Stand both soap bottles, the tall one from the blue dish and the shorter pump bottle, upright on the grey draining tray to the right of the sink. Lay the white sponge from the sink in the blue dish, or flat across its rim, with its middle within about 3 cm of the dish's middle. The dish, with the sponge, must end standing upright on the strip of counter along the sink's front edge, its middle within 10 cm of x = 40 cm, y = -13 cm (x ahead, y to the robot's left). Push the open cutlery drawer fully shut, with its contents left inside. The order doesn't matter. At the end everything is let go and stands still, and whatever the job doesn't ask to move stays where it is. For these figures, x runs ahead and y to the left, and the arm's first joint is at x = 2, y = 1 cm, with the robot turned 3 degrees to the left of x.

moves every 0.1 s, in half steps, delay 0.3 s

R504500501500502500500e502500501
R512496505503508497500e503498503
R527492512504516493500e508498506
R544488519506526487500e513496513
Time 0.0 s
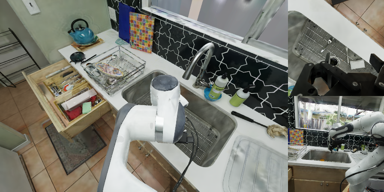C552 R523653316513599504403512520087e488569195

R562480528510534482500e517494520
R575474539514540477500e524492525
R584470546518546476500e527492530
R590466551522550474500e527490536
R593464554525552474500e528490539
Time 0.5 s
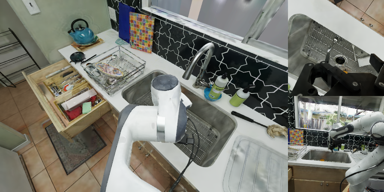C552 R529651317519598505407516532087e489569196

R595460558527552473500e528490541
R594458560529550472500e528492544
R591456560530548473500e527492543
R585458558532546474500e524492543
R577458554532542477500e521494541
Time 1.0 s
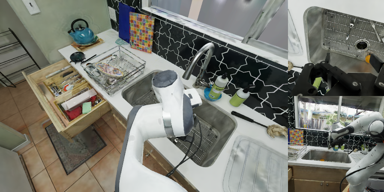C552 R545646324537592510425523562087e493568200

R568460549529536480500e517494535
R559464544527530483500e516496531
R547470537523522485500e514496527
R534478531516516490500e509498520
R520484522509508492500e507498516
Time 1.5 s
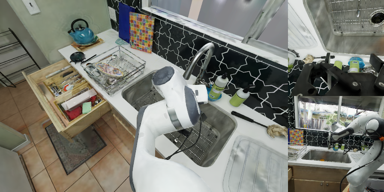C552 R558640331552584514447520582087e496567205

R513488519507504495500
R510490513504502495500
R508490512
R508490512
R508492512
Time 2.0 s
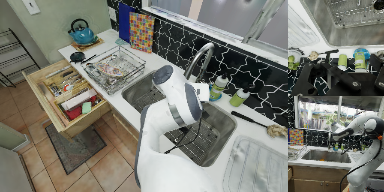C552 R564637334558580515456514589087e497567208

R508494509
R505496507
R503498505
hold
hold
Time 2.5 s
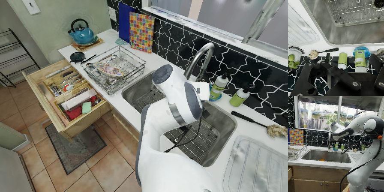C552 R564636335559579516457514589087e498567208

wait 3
R507498504e497500503
R528488523504498495500e492496522
R560478550507496488500e488494552
R598472579510494482500e485494589
R632478604509492476500e492498626
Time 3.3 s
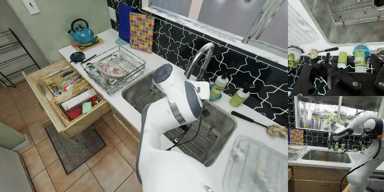C552 R565635337559579517457514589087e498566210

R659492625509488474500e507506657
R681516635508484475500e536522676
R698544634507482480500e572538679
R710568620507478485500e604558669
R711586600509478489500e630574644
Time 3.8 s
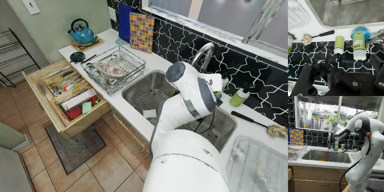C552 R584630351567569528454509588087e498567224

R706594575514478493500e647584614
R689590551515480497500e649590580
R665576530518482500500e638586550
R631556518516484500500e616574526
R591530513514488499500e583554512
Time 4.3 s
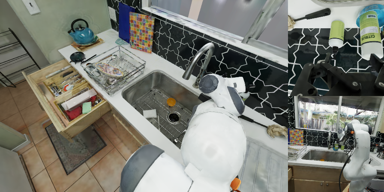C552 R620644367568561541444507582087e514575249

R551506514510492498500e549532504
R521490515505496497500
R507482514
R502480510
R505484504
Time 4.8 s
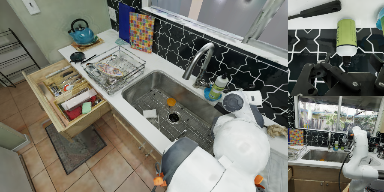C552 R641657368564559550438500578087e532587255

R506488499
R505492497
R505496497
R504500495
R503500497
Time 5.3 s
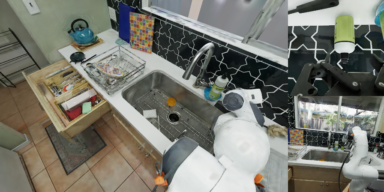C552 R641654370564557552437500578087e532587256

hold
hold
hold
hold
hold
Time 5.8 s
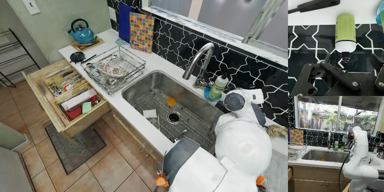C552 R641654370564557552437500578087e533587255

hold
R517518514
R535538529
R545548540
R554558550
R559556554
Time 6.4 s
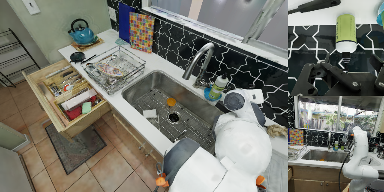C552 R642655370564557551438500578087e534588256

R557548553
R550536547
R544528541
R536522535
R530518530
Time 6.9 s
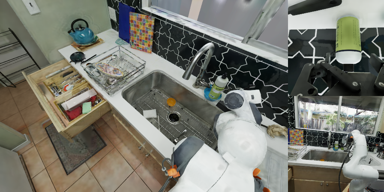C552 R649663376564558550438500579087e540597260

R525516526
R517512520
R516512518
R514514517
R514516517
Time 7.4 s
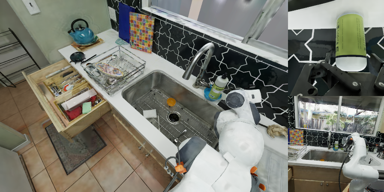C552 R655668381565557551438500579087e546606263

R513516519
R510514516
R507510514
R504508511
R502506510
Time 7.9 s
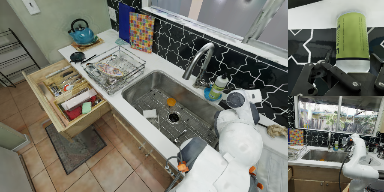C552 R657669382565557551438500579087e547610264

R501506508
R499506507
R498506506
R499504504
R499502504
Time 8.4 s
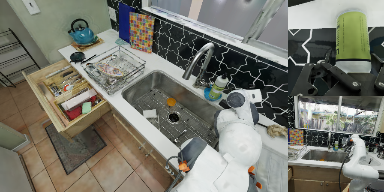C552 R658670383565557551438500579087e548611264

hold
hold
hold
hold
R497500500500500500460
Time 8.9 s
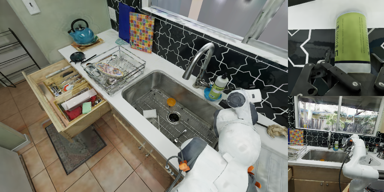C552 R658671384564557551437500578087e548612265

R498500499500500500460
R498500499500500500460
R500500497500500500460
R500500497500500500460
R500500497500500500460
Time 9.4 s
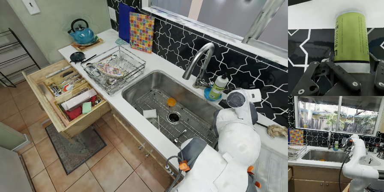C552 R658671384564557551437500578071e548612265

R500500497500500500460
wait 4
R500452497
R500404497
R494366479500506500490
R488342459497512500490
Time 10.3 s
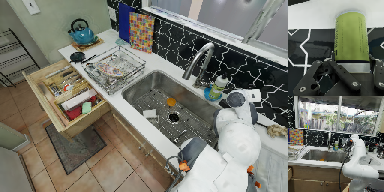C552 R658670384564557551437500578067e548611265

R477382431497520500490
R462434408496526502490
R453480393496530505490
R459504406496526505490
R457508402497528503490
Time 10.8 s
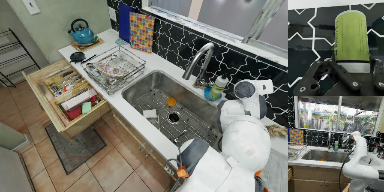C552 R659650380567556549442499581067e545603261

R458504397496530502490
R454502389497534500490
R459496409497528500490
R457492405500528500490
R457494402500530500490
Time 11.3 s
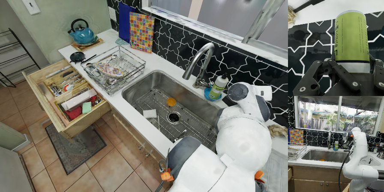C552 R655651367572557538454499589067e536592258

R455498392500532497490
R459494411500526497490
R458494410500526497490
R457494407500528497490
R455494398500532497490
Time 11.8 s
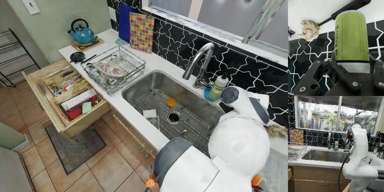C552 R651653352578558524471500596067e527583254

R460492417500524497490
R458490416501524496490
R461490410499526494490
R458492400499530494490
R463490420499524494490
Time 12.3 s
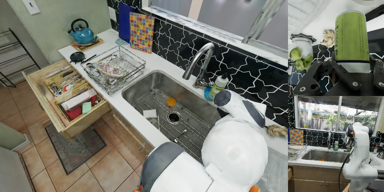C552 R646656335580559509489500599067e520577249

R461488418499524494490
R462488414499526494490
R460490404499530494490
R466488428501522493490
R465488427502522494490
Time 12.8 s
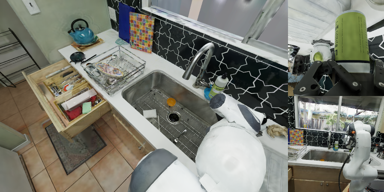C552 R641658320580560495506501600067e515574245

R464490421502524494490
R464490421499524494490
R461490413499524494490
R458492410501524496490
R463490425501518496490
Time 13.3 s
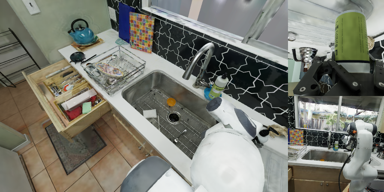C552 R637659306579559481523501597067e511571240

R463490425503516497490
R463490422503516497490
R464490421503514497490
R463490422503512497490
R467488431501508496490
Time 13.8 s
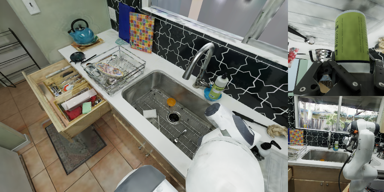C552 R633661293576558472534502594067e508569236

R470486436502504494490
R475484445502502494490
R480484455501500493490
R484486463501498493490
R489490470501496493490
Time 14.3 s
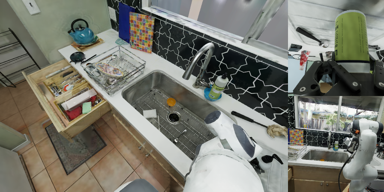C552 R628663279573560466541502591067e503567230

R492498475501496493490
R495504481502494491490
R498500490502494491490
R498500496504494493490
R500498500502496494490
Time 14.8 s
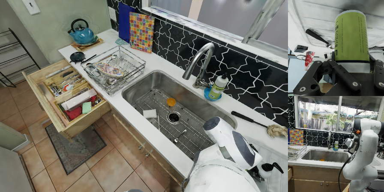C552 R625665272572559464543503590067e501567227

R502500501502496494490
R506496502502494494490
R507498504504494493490
R507500504502494491490
R507502504501496493490
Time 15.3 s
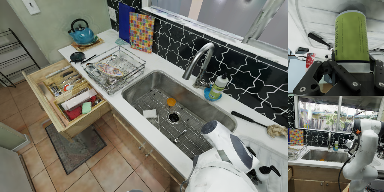C552 R624668271572559464543502590067e501567227

R508504506502496494490
R509500508502496494490
R509500508502496494490
R509500508502496494490
R509500508502496494490
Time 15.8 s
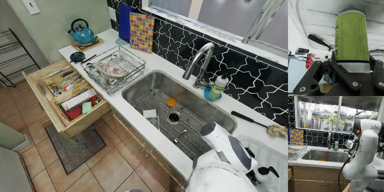C552 R624669270573559465542502591067e501567227

R509500508502496494490
R509500508502496494490
R508500506
R505500504
R503500503
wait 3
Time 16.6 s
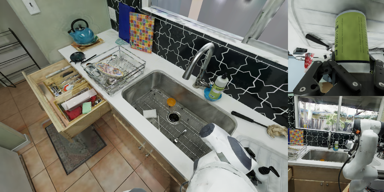C552 R625670271575558466541500591067e502567227

R499500502500500500521
R499500502500500500521
R499500502500500500521
R500498500499500502514
R500498500497500500506
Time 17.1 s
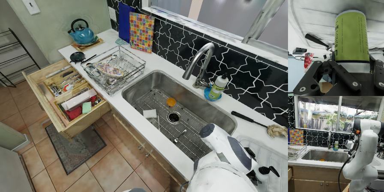C552 R625670271575557467541500591067e502567227

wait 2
R501496498
R501496498
R501496498
R501496498
R501496498
R474492509
R445488522
R421484533
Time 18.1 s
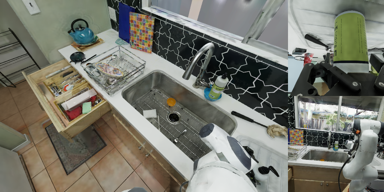C552 R625670272575557467541500591088e501567227

R424486525
R420480530503498503500
R421478536505496504500
R419476544505494504500
R434472560502488504500
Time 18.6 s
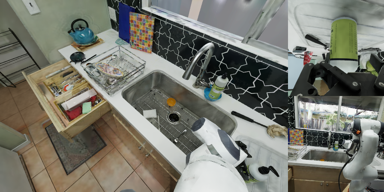C552 R618668278576556467540501592088e499566227

R454472571502482504500
R471474575501480506500
R484480557501486506500
R490482565502484507500
R496484577504480508500
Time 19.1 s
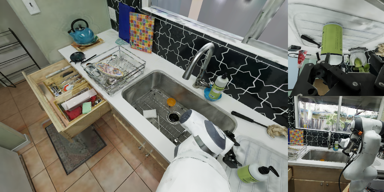C552 R608663290578556473532501595088e495566225

R497484591504476508500
R497490576504482508500
R497492578502482507500
R496492586502480507500
R497488597504476508500
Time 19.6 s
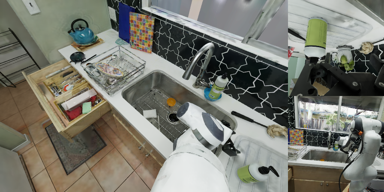C552 R608658302581557483520502598088e495566226

R497492578502482507500
R499490580502480507500
R498490587502478507500
R499486598504476508500
R499492580502482507500
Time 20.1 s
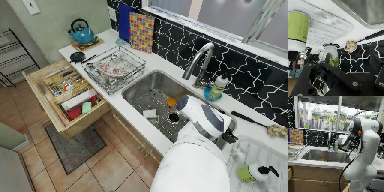C552 R608654316581558493507502600088e497566229

R500490581502480507500
R500490588501478508500
R499486598501476508500
R499488580502482507500
R501488584502480507500
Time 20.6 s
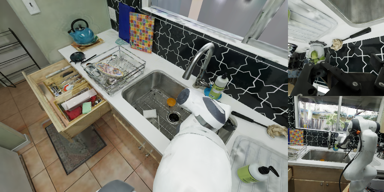C552 R608651329581559503495502600088e499567233

R500488591502478507500
R499484601502474507500
R500488581503480505500
R501488584503480505500
R501486589502478507500
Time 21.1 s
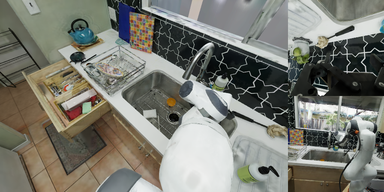C552 R608647345578561514480503598088e503569238

R499482601502476507500
R501484584503480505500
R504484586503480505500
R503484591503478505500
R503482596503476505500
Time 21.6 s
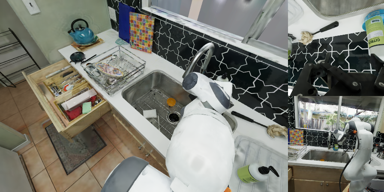C552 R608643359574562525467502594088e506571244

R505484582502480504500
R507486576502482504500
R506488568502484504500
R506488562505486504500
R505490556505488504500
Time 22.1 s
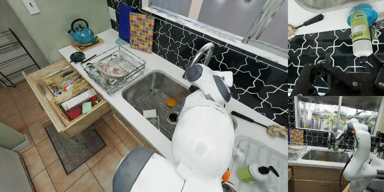C552 R608640373570563533455502589088e510574249

R504490548505490504500
R502492541505490504500
R503492537503492503500
R502494533503492503500
R502494533505492504500
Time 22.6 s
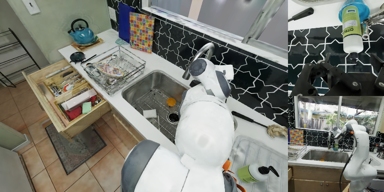C552 R608638381567564538449502586088e513577253

R500494531505492504500
R502496525505494504500
R502496520503496503500
R500498516
R500498513
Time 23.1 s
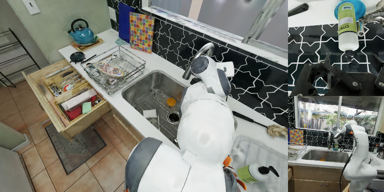C552 R608637386565564541446502584088e515578255

R498498512
R499498510
R498500509
R501500506
hold
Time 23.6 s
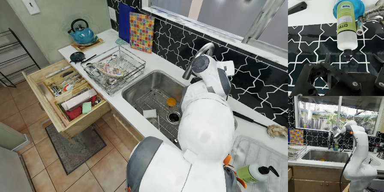C552 R609637387565564541445502583088e515579256

hold
hold
hold
hold
R515522510
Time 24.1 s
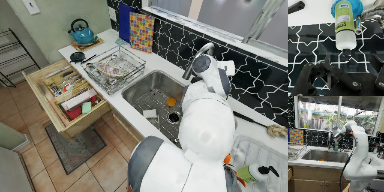C552 R609637388564564542444500583088e516579257

R533544523
R544556529
R555562538
R559558539
R556546539
R547534534
R541524529
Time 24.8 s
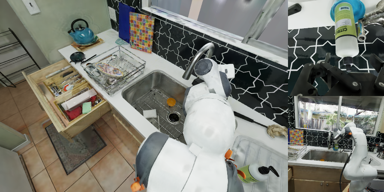C552 R613644390563566542444500583088e519583260

R534518525
R529512521
R524510518
R518506513
R518506510
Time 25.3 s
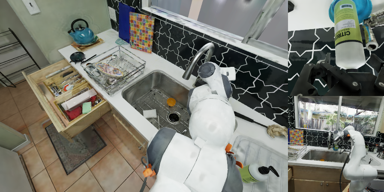C552 R621652396562566542444499583088e526591267

R518506510
R518508510
R517508511
R514506509
R508502506
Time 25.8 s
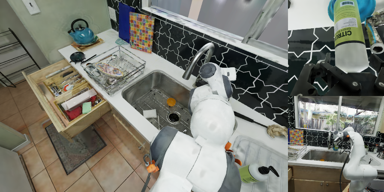C552 R623654398563565543444499583088e528594269

R505500504
R503498503
R503498503
hold
hold
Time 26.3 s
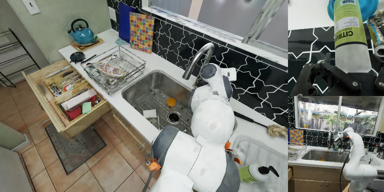C552 R625656399563565543444499583088e529596270

hold
hold
hold
hold
hold
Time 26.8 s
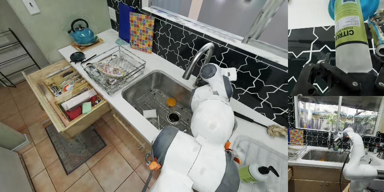C552 R625655399563565542444500583088e529596270

hold
hold
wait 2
R500500497502500501460
R500500497502500501460
R500500497502500501460
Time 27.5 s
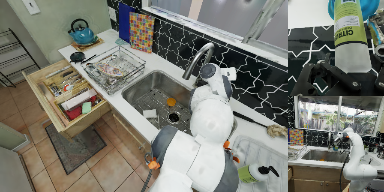C552 R625655399564565542444500583088e529596270

R500500497500500500460
R500500497500500500460
R500500497500500500460
R500500497500500500460
hold
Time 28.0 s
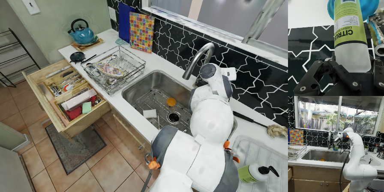C552 R625655399564564543444500583065e529596270

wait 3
R506454499
R512406502
R521374478500510500490
R525358451499518502490
R519398424497528500490
R510444410496532502490
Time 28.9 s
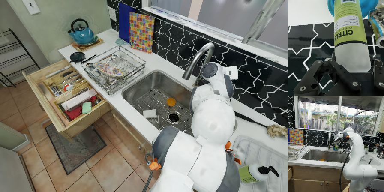C552 R626653399564564543444500583065e529596270

R505486403497534503490
R505508394496538502490
R504514389497540500490
R501508389497540500490
R498500387498540499490
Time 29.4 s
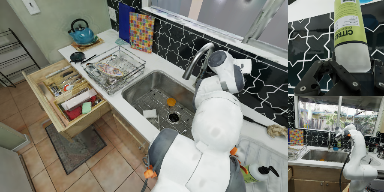C552 R633636389570563534457499590065e526590265

R498496384498540499490
R497494388497538497490
R497494388497538497490
R498496389497540497490
R497496394498538499490
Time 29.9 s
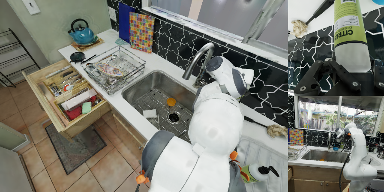C552 R637641369577563514482500598065e522585261

R497496394498538499490
R499496392500538497490
R499496395498538496490
R499496395498538496490
R499496395497538497490
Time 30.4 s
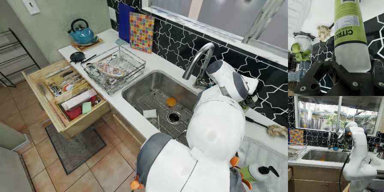C552 R640643351578562496505500600065e519582258

R497494407498534499490
R496494405498532499490
R495494402498534499490
R493494421498526499490
R492494423498524499490
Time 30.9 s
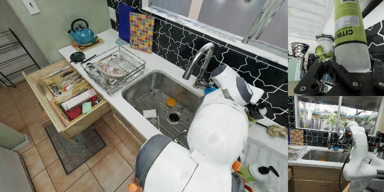C552 R643645333576561478528500596065e519580256

R491496420500522500490
R492496415500520500490
R494494417499516502490
R493494424499512502490
R491492433499508502490
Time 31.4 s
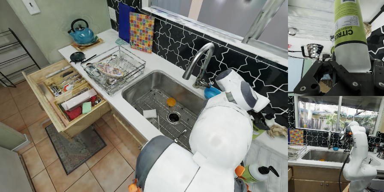C552 R646647319573560466542500591065e519579255

R489492444
R489492454
R488496461
R490500465
R490506471
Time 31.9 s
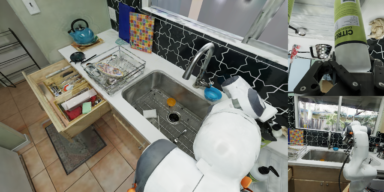C552 R648649307570560461549500587065e518578252

R491510477
R492504485
R491504490
R491502495
R491504495
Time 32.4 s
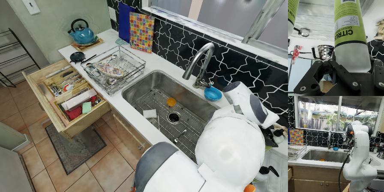C552 R648652302570560461549501587065e518576249

R493500496
R495500496
R495500496
R495504496
R495508496
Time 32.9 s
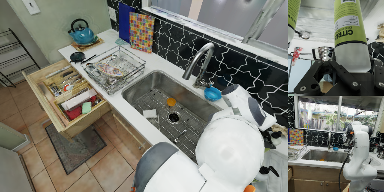C552 R647654301570560461549500587065e518576249

R494508498
R494508498
R494508498
R494508498
R494508498
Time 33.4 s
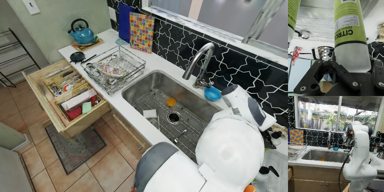C552 R647654301570559461549500587065e518576249

R494508498
R493508499
R493508499
R493508499
R494508501
R494508501
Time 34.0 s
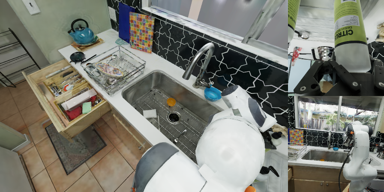C552 R647654301570560461548500588065e517576249

R494508501
R494508501499500502523
R494508501499500502523
R494508501499500502523
R496502502499500502517
R500492503498500499508
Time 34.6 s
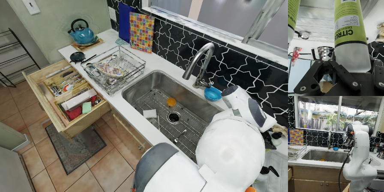C552 R647655301571560462548499588068e517576249

R503486505
R503486503
R504486501
R504488501
R504492498
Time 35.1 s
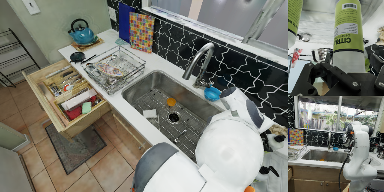C552 R646657300570560462548500588088e517576249

R501496496
R501498496
R473494511
R447488526
R438488534
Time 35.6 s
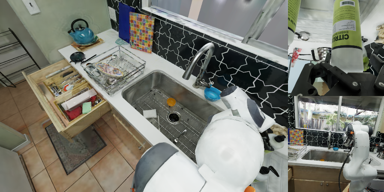C552 R647656301571560462548499588088e517576249

R424486538
R421490536
R423492530
R442500517505502504500
R450502513505504504460
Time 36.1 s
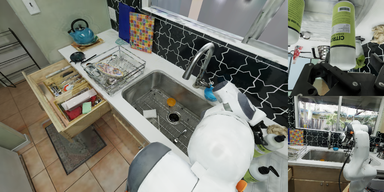C552 R639652307571558461547501588088e514575249

R457504511505504507460
R459506512505504507460
R462506515505504507460
R464506515503504505469
R469506513503504505479
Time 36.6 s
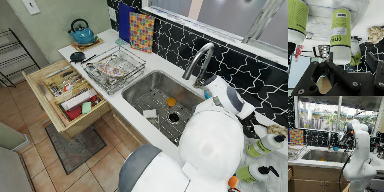C552 R632650312572557461547501588070e511574249

R471506513505502507488
R473504514505502507500
R473502514505504507500
R477504509503504505500
R481506507503504505500
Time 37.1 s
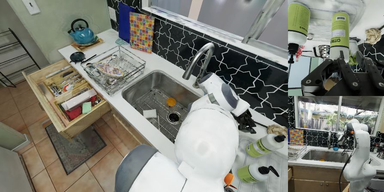C552 R628649314572557461547501588034e510574249

R483510504503504505500
R487510503505504507500
R487510503506504505500
R487510503506504505500
R490508502505502504500
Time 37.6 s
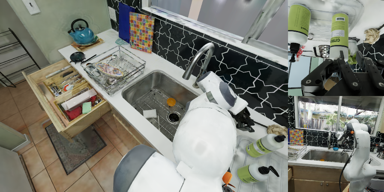C552 R626648316572557461547501588034e510574249

R494506501
hold
hold
hold
hold
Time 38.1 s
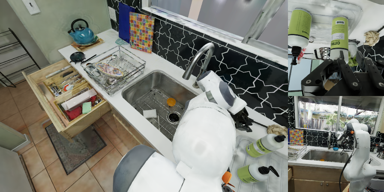C552 R624649316570559461548500588034e509574249

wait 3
R499502502e500500500
R497508503498498506500e502502501
R495516506498496512500e503502505
R493526512497494519500e506504508
R492536519497490526500e508508512
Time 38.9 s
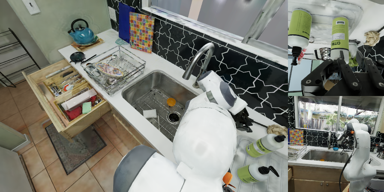C552 R624649316570560461549500587034e510574249

R493542528497486531500e512510517
R495548537498482537500e515514523
R498552546498478540500e518518528
R500554557500474541500e522522534
R500554565502470541500e523524538
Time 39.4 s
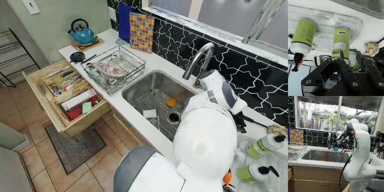C552 R620655317562569463546506589034e510574249

R498552574505466541500e524526540
R500546581509464539500e522528542
R501540587512460539500e521530544
R504534592516458534500e521530546
R509526596517456530500e521532546
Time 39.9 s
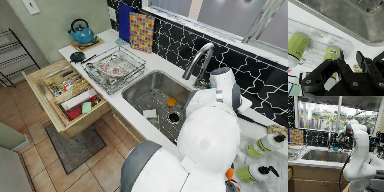C552 R616664326544586474529514595034e512576252

R513520600519456524500e521534546
R519512602523454519500e521534546
R524506603525454513500e518536547
R529500600525456508500e518536547
R533494595526458503500e517536545
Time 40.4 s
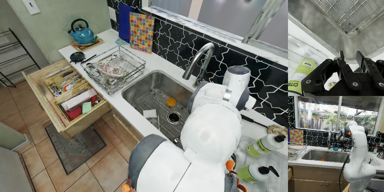C552 R613669341526597496502504600034e515579257

R535490592525458498500e515536544
R539486587526460493500e514536543
R542484581525464489500e512534541
R542482574522468487500e512534539
R542482566520472485500e511532537
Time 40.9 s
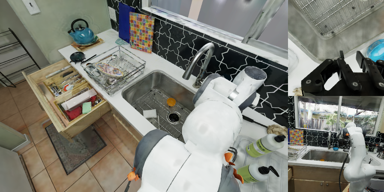C552 R614668358515596521477483596034e518583261

R541484560517474483500e510532535
R537486552514478483500e509530533
R535488545511482483500e507528529
R532492537507486485500e505524528
R527496527505490488500e504522524
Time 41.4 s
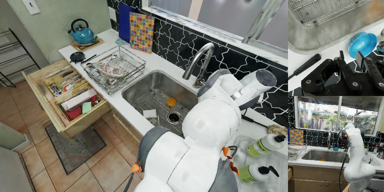C552 R618664368513591538461469587034e519586265

R523502519501494490500e503518521
R518504515499496492500
R518506513498496490500
R517506511498496490500
R517506511498496490500
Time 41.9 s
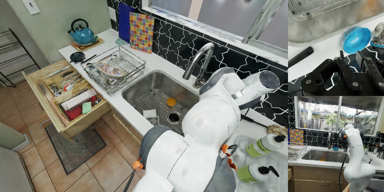C552 R621661373514588546454465582034e520587266

R514506512498498493500
R511506509
R506502505
R504500501
hold
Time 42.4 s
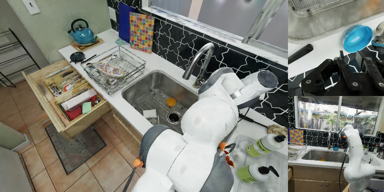C552 R622662374516588545452467581034e520589268

R500496497
R497498497
R497500497
R495500496
R495500496
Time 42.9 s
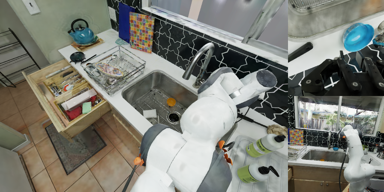C552 R623662375517588545451468581034e520590269

R495500496
R495500496
R495500496
R495500496
R495500496
R495500496
R495500496
R495500496
R497498497
R496498499
R496498499
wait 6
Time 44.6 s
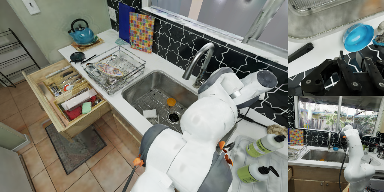C552 R623662374517588545452468581034e520589268

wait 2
R507526514
R511552525
R518576538
R527590546
R534586549
R537574549
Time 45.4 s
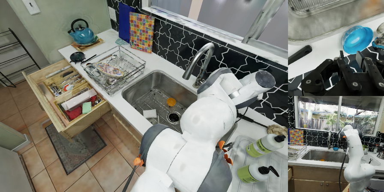C552 R621665375515588545451467581034e520590269

R537558546502500494500
R535544542502500494500
R533528535504500495500
R531522531504500495500
R530520530504502495500
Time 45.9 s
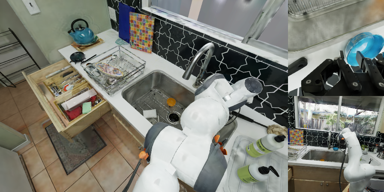C552 R622679380514589544452468581034e524597274

R528520529502502494500
R525522529
R525524529
R525526529
R525522526
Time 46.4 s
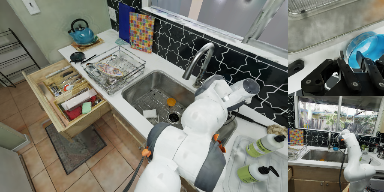C552 R624682382514589544452468581034e525601277

R524516525
R523512522
R522508521
R520506519
R519506518
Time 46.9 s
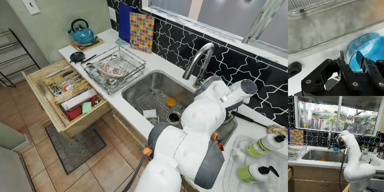C552 R624685384515589544451468581034e526603278

R516508516
R512506510
R508504506
R503500503
R500496500
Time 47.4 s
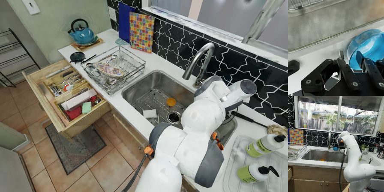C552 R626685385516588544451468581034e527605279

R498496499
R497496497
R497498497
R495500496
R495500496
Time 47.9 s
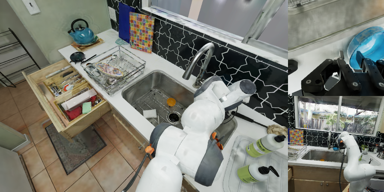C552 R627686387517588545452468581034e528607280

R495500496
R495500496
R495500496
R495500496
R495500496
R495500496
R495500496
R495500496
R497498497
R497498497
R497498497
R497498497
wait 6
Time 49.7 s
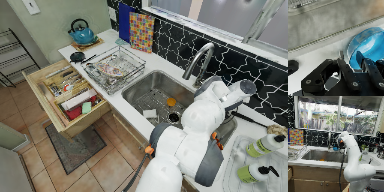C552 R627686386517588545452468581034e528606279

R502500501500498500465
R502500501500498500465
R502500501500498500468
R502500501500498500478
R502500501500498500488
R502500501500498500494
R502500501500500500494
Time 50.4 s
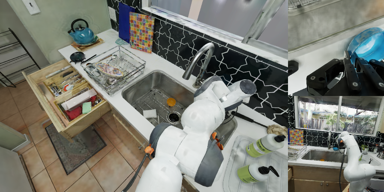C552 R627686386517588545452468581012e527606279

R502498501500500500494
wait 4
R495488475
R488478446
R485480446
R468474432500494500494
R453472425501488498494
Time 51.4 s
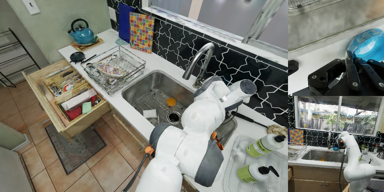C552 R627686385516588545451468581006e527605279

R448478428503486500494
R430480431503478500494
R416482435503470500494
R421488445503472500494
R414488444503468500494
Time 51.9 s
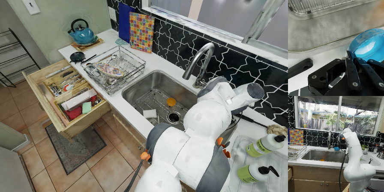C552 R623681375513588545446468578006e524595272

R410488443503464500494
R422490450502468501494
R419488448502468501494
R415488445502464501494
R426492451502470501494
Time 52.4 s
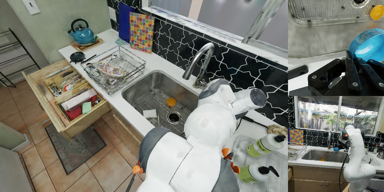C552 R609678367503588547430468564006e520585264

R420492449502468501494
R417492447503466500494
R424494450503470500494
R420494446502470501494
R415494445502468501494
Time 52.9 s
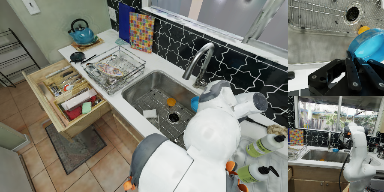C552 R596676360492588546417468547006e515579256

R420494446502470501494
R420496443503468500494
R416498441501468498494
R418500439501468498494
R416502438498470499494
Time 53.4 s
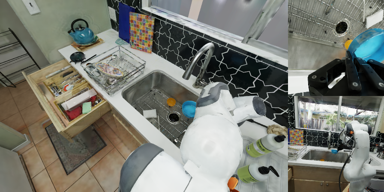C552 R581675353481588544409467527006e511574248

R415504437498470499494
R413504436498468496494
R437504448498478496494
R437506448498478496494
R431508445498476496494
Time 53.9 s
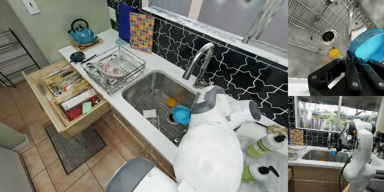C552 R567674346472587541406466508006e507570242

R421512442498474496494
R437510453498480496494
R434508451498480496494
R431508448498478496494
R422510443498474496494
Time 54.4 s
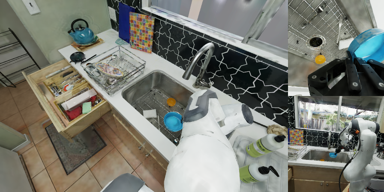C552 R552675338464587535407466489006e502568234

R440508453498480496494
R443514455498482496494
R449520458498484496494
R452524458498484496494
R458524463498486496494
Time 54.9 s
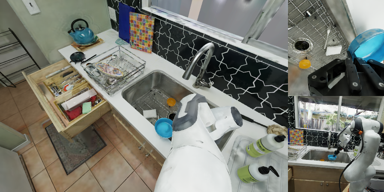C552 R538676331460587529409466475006e498566228

R473526473498492496494
R485526480
R496528486501498496494
R502528491
R505528497
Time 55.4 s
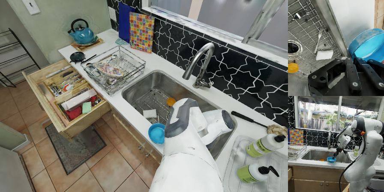C552 R530680326457587524412465467006e495566224

R507528501501504496494
R509528505501504496494
R511528506501506496494
R511524509501506496494
R511520509503506497494
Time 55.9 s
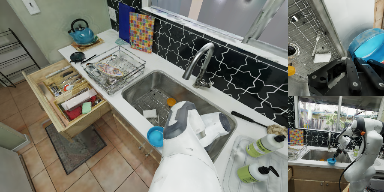C552 R528683324456587523413465464006e495566224

R509516510503506497494
R509514510503506497494
R511512509503506497494
R511512509503506497494
R508512506
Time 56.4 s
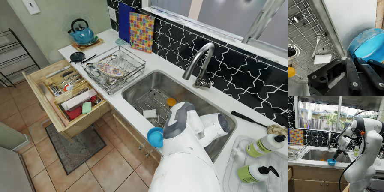C552 R528684323456587522413466464006e496566225

R505508504
R504504501
hold
hold
hold
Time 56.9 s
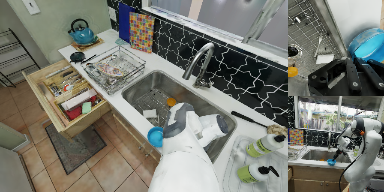C552 R529686324458588524412467466006e496566226

hold
hold
R499498502500500500520
R499498502500500500520
R500498500500500500519
R500498500500500500510
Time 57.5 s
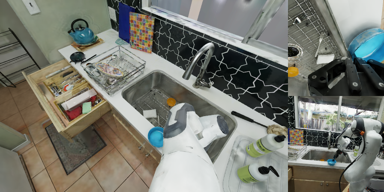C552 R530686324458588524412467466006e496566226

hold
hold
hold
hold
hold
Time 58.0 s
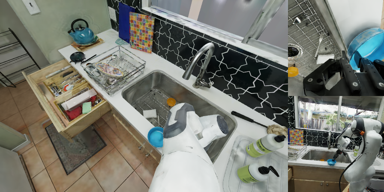C552 R530686324458588524412467466026e496566225

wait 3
R505454497
R514410493
R508398515500486497540
R504406532499474492540
R494450555499464489540
R485494571497458485540
R486520554495466488540
R489538561493462486532
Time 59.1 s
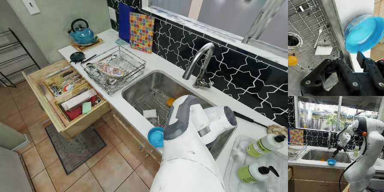C552 R531672329458587526414471459042e495566223

R493542567496458486523
R499534554496466489514
R497534563496464486505
R496534570497458485500
R492534582498452483500
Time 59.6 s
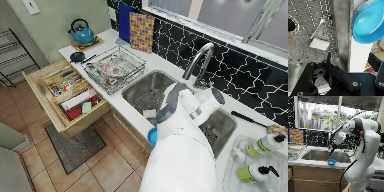C552 R526672340460590519423478440085e497567231

R489536592498450483500
R489540595498448483500
R489542595498448483500
R490546593498448483500
R491548592497448482500
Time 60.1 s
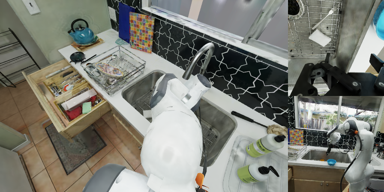C552 R523676354465593512439487422088e499570244

R497540566496462486500
R499548564495462488500
R500554562497460487500
R503548549496466489500
R500562550496466489500
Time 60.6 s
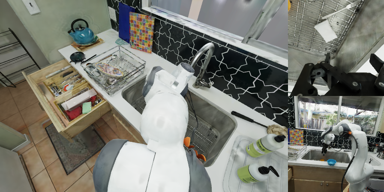C552 R518681370472596506462495408088e501577259

R499574551497464487500
R499576548497466487500
R501588545499468489500
R504598542500470487500
R506600539502472488500
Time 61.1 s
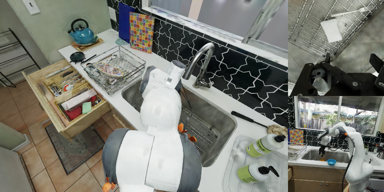C552 R517690379477597502482498402088e502584269

R507582529501478490500
R506572524499482492500
R507562519499484492500
R509556518499486494500
R507552516499488494500
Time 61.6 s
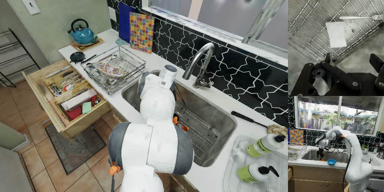C552 R515704384481598500498499400088e502591278

R507546514499488494500
R508542512499490494500
R507538511499492494500
R505536509499492494500
R506536508499492494500
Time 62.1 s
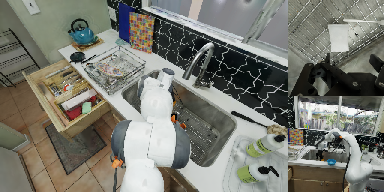C552 R515711386483599499504500400088e502595281

R505536507498492496500
R505530507498494496500
R506524505498494496500
R506520505498496496500
R506518505
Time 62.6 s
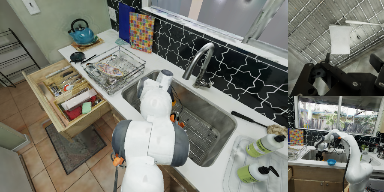C552 R515715387484599499507500400088e502597283

R506516505
R506518502
R503516503
R503512503
R503506503
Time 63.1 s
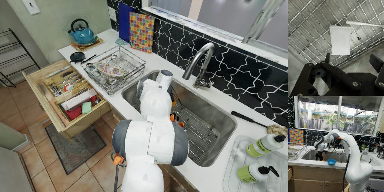C552 R516716388485599499508500400088e503598283

hold
R503496500
R501496498
hold
R498498496
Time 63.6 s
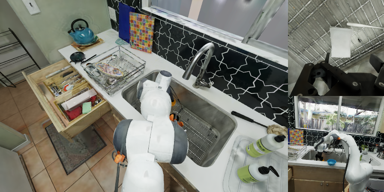C552 R516718388486599498510499400088e503600285

R497498497
R498498496
R498498496
hold
hold
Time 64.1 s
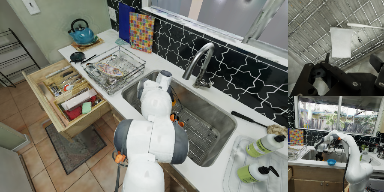C552 R516718388486599498509500400088e503600285

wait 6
R494528501504498501500
R488556505507496501500
R481582510510494501500
R485572511509494502500
R487580513507494504500
R490576515507494504500
R490574518507494504500
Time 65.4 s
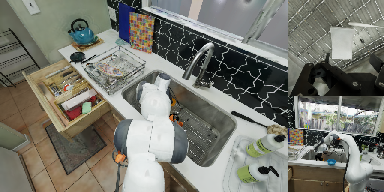C552 R514724388487599501509502400088e503601285

R490568518507496504500
R493560518507496504500
R496542517505496504500
R497536516505496504500
R497530519505498504500
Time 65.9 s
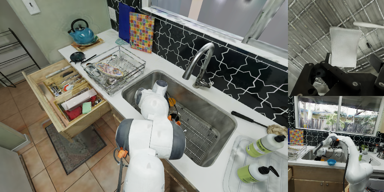C552 R512736389487599503511504401088e503606289

R499530520505498504500
R497528519505498504500
R497530519505498504500
R498530522505498504500
R498532522505498504500
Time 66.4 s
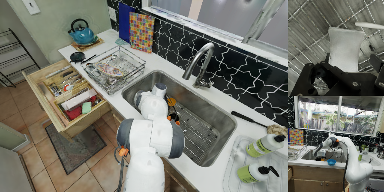C552 R512740388487599503511504401088e504609290

R498530522505498504500
R498526522505498504500
R499520520505498504500
R501516521505498504500
R501514521505498504500
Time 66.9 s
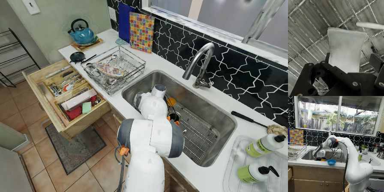C552 R511743388487599503511505401088e504610291

R501514521503498505500
R499514517
R501512511
R501506506
hold
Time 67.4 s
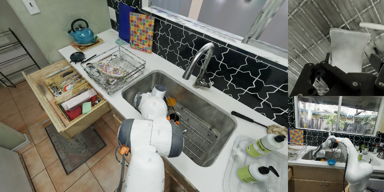C552 R511744390486599504512506401088e504611291

hold
R497494497
R498496496
R498496493
R498498493
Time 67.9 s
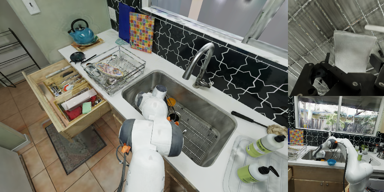C552 R511746392485599505512507401088e504614292

R498498493
R498498493
R499496494
R499496494
R501496496
R500496497
R500496497
R500496497
R500496497
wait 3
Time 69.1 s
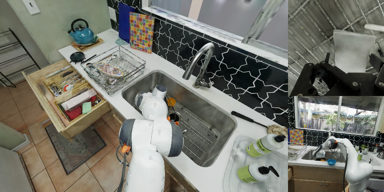C552 R511746391485599505512507401088e504614292

hold
hold
hold
hold
hold
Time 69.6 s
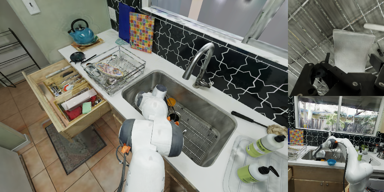C552 R511745391485599505512507401088e504613292

hold
R502500501501500498460
R502502501501500498460
R502502501501500498460
R500502503501500498460
R500502503501500498460
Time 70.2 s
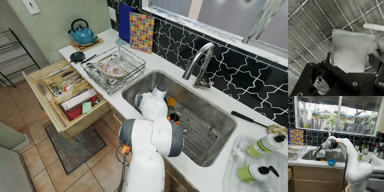C552 R511745391485599504512506401080e504613292

R500502503501500498460
R500502503501500498460
hold
hold
hold
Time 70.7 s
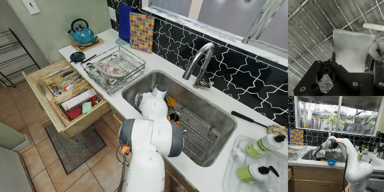C552 R511745391485599505512507401066e504613292

hold
R500452500
R501404498
R501362490498508499490
R500334474496516499490
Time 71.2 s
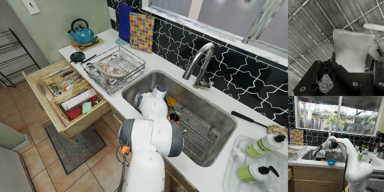C552 R511745391485599505512507401066e504612291

R503326456494528501490
R506330440493538499490
R508338428493544499490
R505344426492548501490
R502346426493548502490
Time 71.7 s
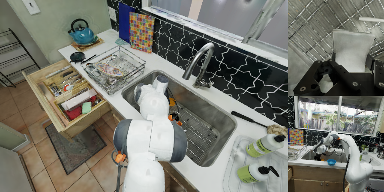C552 R511721393485599509504510401066e502599284

R500344428493550502490
R503348419494550501490
R505354410494550501490
R508374387496546499490
R510392366496542499490
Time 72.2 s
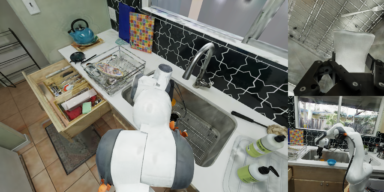C552 R512692384488599512475509404066e498582267

R511428361496532499490
R510456363496524499490
R509474370496518499490
R508486403496514499490
R509494408498512499490
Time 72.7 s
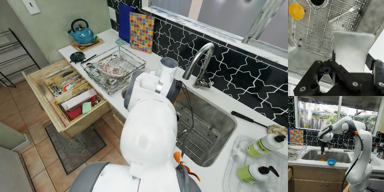C552 R513670367491599515451508413066e495570246

R512500411498510499490
R514502405500508497490
R517500423500508497490
R517498420503508497490
R517496418503508497490
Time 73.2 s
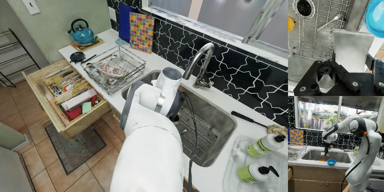C552 R514669350491599513445506417066e493566230

R517498408503508497490
R516496425503508497490
R515502432503506497490
R515506442503506497490
R515510447503506497490
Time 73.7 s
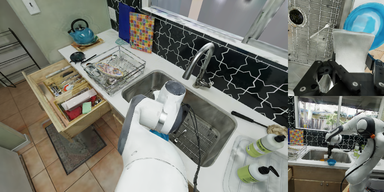C552 R515672333491599512442505419066e491566216

R516510456503506497490
R514512470503504497490
R514510483
R514510493
R514508499
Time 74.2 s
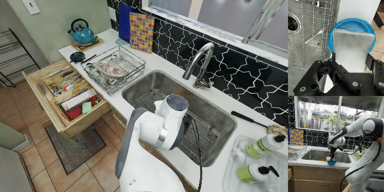C552 R515676322491599513440505420066e490566207

R516506503
R516506506
R516508506
R516506508
R515502510
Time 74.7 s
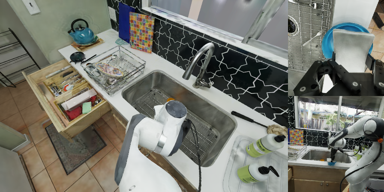C552 R515679319492599513439506421066e489567205

R515498510
R515494513
R515494513
R514494512
R511494512
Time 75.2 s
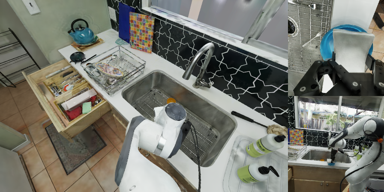C552 R515681318492599514439506421066e490567205

R505496509
R502498507
hold
hold
R497498497
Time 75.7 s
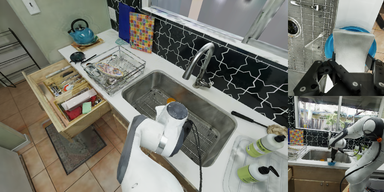C552 R517680320493599514439507421066e490566206

R497498497
R498498496
R498498496
R498498496
R498498496
R498498496
R498498496
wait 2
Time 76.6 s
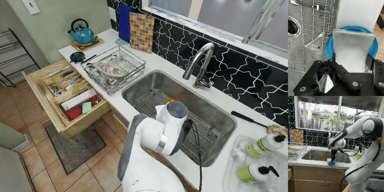C552 R517681320493599514439507421066e490566207

hold
hold
hold
hold
hold
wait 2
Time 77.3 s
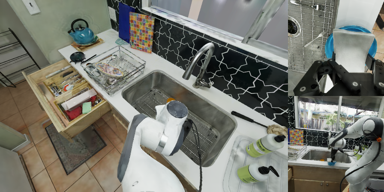C552 R517680320493599514439507421066e490566207

R500502500500502500522
R500502500500502500522
R500502500500502500522
R500502500500502500515
R500502500500502500507
hold
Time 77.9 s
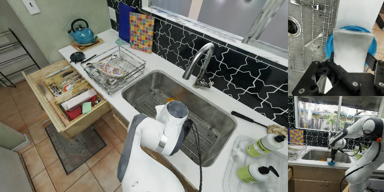C552 R517680320493599514439507421076e490566207

hold
hold
hold
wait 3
R497454503
R493406505
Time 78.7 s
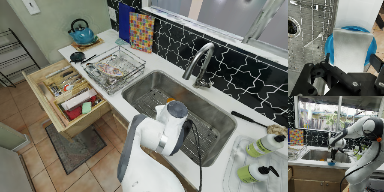C552 R517680320493599514439506421088e490566206

R467404517500502500500
R442420532503504500500
R421450541502506501500
R410484545500506503500
R405502548499508504500
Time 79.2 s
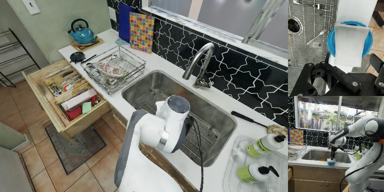C552 R516671321493599515437507422088e489567203

R406510554501510506500
R427510551501508506500
R427512554502508507500
R423514555502510507500
R412514559504512508500
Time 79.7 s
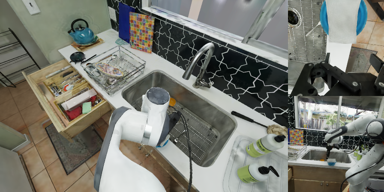C552 R502668326494599516434508425088e488567202

R424512551502508507500
R419514550504510508500
R415514549504512508500
R405516551505514509500
R420514543504510508500
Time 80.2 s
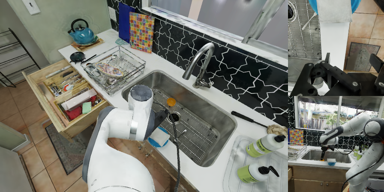C552 R488670333494598518430508430088e487566208

R416516542502512510500
R411518541502514510500
R400518542504518511500
R415516536504514508500
R412518534504516511500
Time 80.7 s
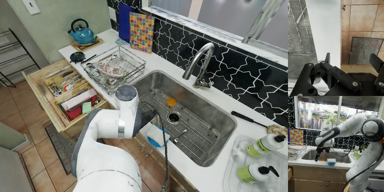C552 R475672338493598521424509435088e486566213

R411518532504518511500
R401520532505520512500
R416518526505516509500
R413520524505518509500
R411522522505520509500
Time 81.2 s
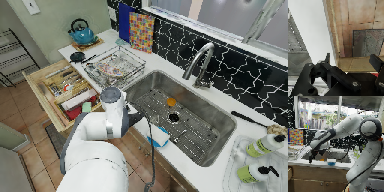C552 R460675342492596525417508444088e484566218

R403522523505522509500
R421520520505518507500
R418520517504520508500
R415522518505524509500
R406524516507528511500
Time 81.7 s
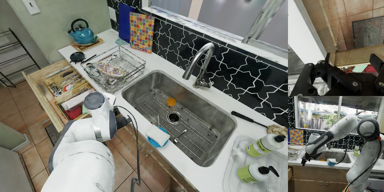C552 R445678344491595530410505456088e482566222

R423520514505520509500
R421522510505522509500
R419522510507526511500
R409522510507530511500
R399526502507532514500
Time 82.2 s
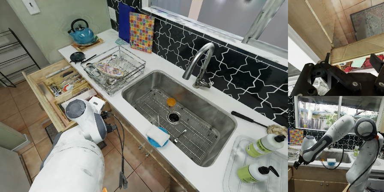C552 R430681344492593535405503470088e480567226

R395524501507534516500
R402522502507532516500
R402522499507534516500
R404524496507536516500
R413520495504534514500
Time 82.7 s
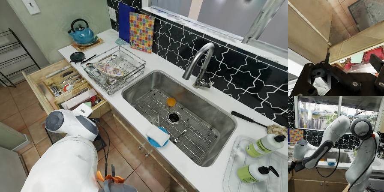C552 R415684342495590543401500489088e478568233

R408522491504536514500
R404522488507538514500
R412520490505532512500
R409522484505534512500
R408524483505536512500
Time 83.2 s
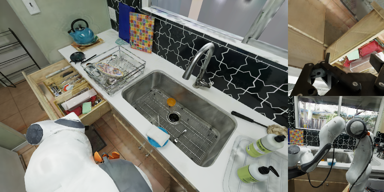C552 R401688338498587549401491511088e477570241

R417524488507532511500
R410526483505532512500
R409530481505536512500
R418530486504532511500
R412534487505532509500
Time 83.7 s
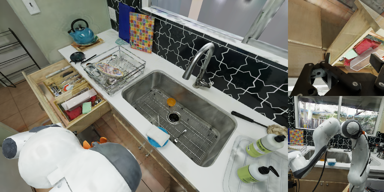C552 R388690334502584554406484529088e473573248

R407538490505534509500
R410540493505532509500
R405548499504530508500
R404556509504530508500
R401562516504530508500
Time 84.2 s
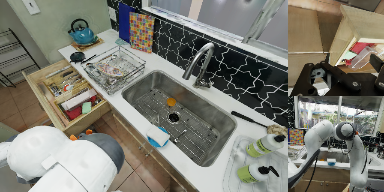C552 R373693329509581559416474548088e464580256

R421556517501522506500
R426562529499518504500
R430566540499514502500
R429566550499514502500
R440560541497512500500
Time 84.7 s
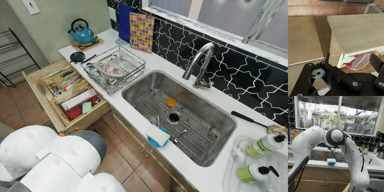C552 R359698328514579560426467559088e452590263

R447560539498508499500
R456554537
R463548535
R469544531
R473538527
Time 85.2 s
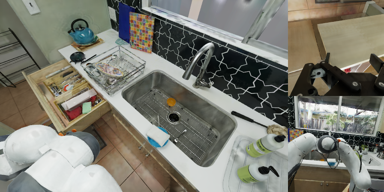C552 R349707336516578560432464564088e442603268

R478534520497500495500
R480530517497498495500
R483530514495498493500
R484530516495498493500e473536495
R486530514495498493500e473536495
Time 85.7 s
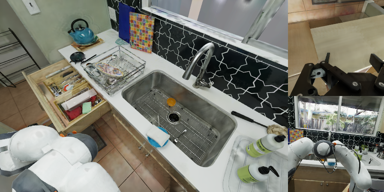C552 R344711341516578560434463565088e438610270

R488528508495498493500
R487528500493498496500
R489526494491498495500
R492526494491498495500
R494524492491498495500
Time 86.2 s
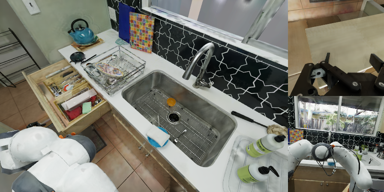C552 R343712345517577562434462565088e436613270

R495524493491498495500
R495522493493498496500
R497516495
R498508499
hold
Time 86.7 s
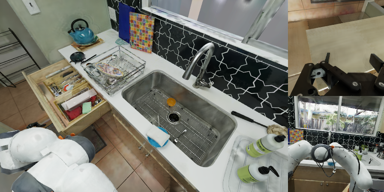C552 R342714344517578560433464565088e435615269

hold
hold
hold
hold
hold
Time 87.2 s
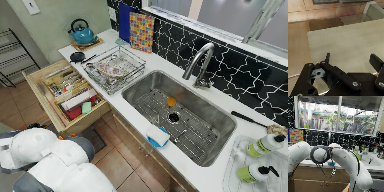C552 R341716344518579559432466565088e434616270

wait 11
R514498509
R525498520
R531498528
R531498531
R530498530
R528496526
R529496527
R531494531
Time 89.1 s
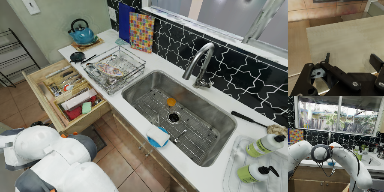C552 R346716348518579559433466566088e436615271

R539494540
R555494553
R572494570
R584494580
R575494573504498495500
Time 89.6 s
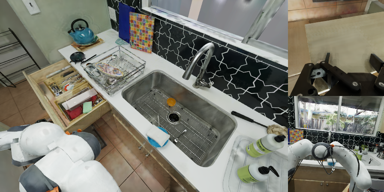C552 R350716351517580558434466567088e439613273

R578494575504498495500e529480512
R576494574504496495500e528482510
R573494571504496495500
R554494548
R551494545
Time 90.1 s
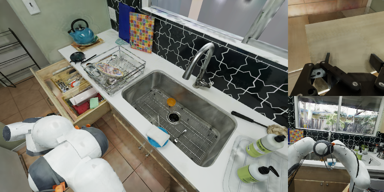C552 R362716363517580558434466567088e445610276

R550494547
R556496555
R542496543
R545498546
R547498550501494498500
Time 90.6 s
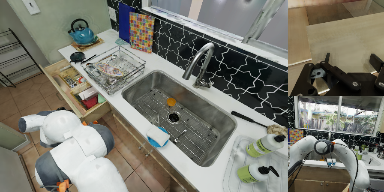C552 R373716373519579558434466567088e449609278

R555496556501494498500
R541496545501494498500
R544496547503494500500
R552496556503494497500
R561496564503494497500
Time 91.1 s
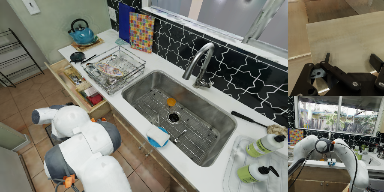C552 R384716384519580558434466568088e455608281

R549496554503494497500
R557496560503496497500
R559498567504496495500
R554496566504496498500
R555498572504496498500
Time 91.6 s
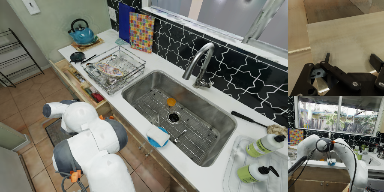C552 R392716391517580557434466567088e459608284

R555500574503494497500
R535502561503494497500
R529506558503496497500e504528517
R523508553e502532517
R509512542
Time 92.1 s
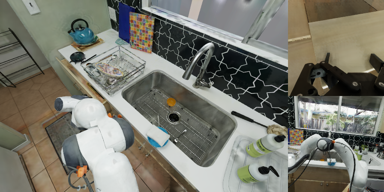C552 R406715402518580558434466567088e464609286

R505514538
R503514537
R502514533
R502514533
R503516531
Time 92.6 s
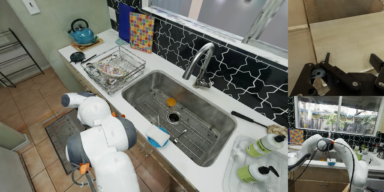C552 R413714408519579559433466567088e466610288

R501516530
R501516530
R504514532
R509512536
R512512536
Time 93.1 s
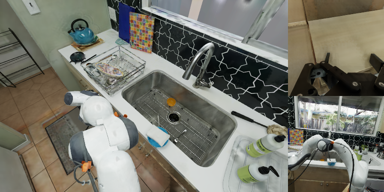C552 R415714411519579559434466567088e467611289

R512512536
R513510534
R513510534
R513510534
R513510534
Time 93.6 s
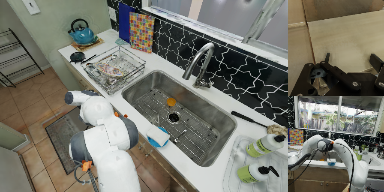C552 R415714411518579558434466567088e467611288

R513510534
R513510534
R513510534
R488486511
R463460485
R438436462
R419418438
R439436442
R467462455
R496488473
R509504486
R509510492
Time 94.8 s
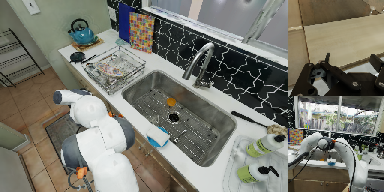C552 R403704406516579560432465565088e465607285

R508508494
R502504494
hold
R496498499
R497498500
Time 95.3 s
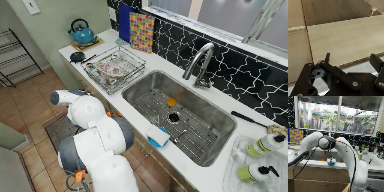C552 R404703404518579559432466565088e465605284

hold
hold
hold
hold
hold
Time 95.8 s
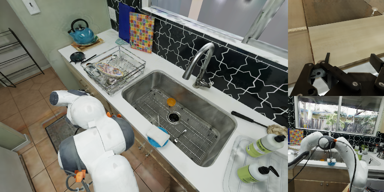C552 R404703403518579558433466566088e465604284

hold
hold
hold
hold
hold
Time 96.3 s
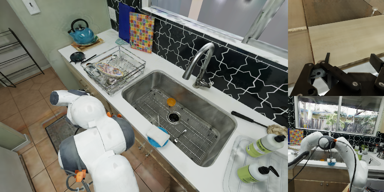C552 R404703403518579558433466566088e465604284

hold
hold
hold
hold
hold
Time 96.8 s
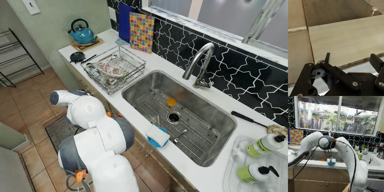C552 R404703403518579558433466566088e465604284

hold
hold
hold
hold
hold
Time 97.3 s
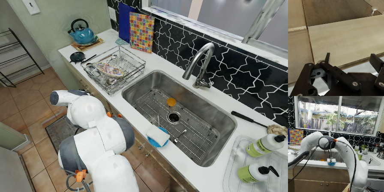C552 R404703403518579559433466566088e465604284

done
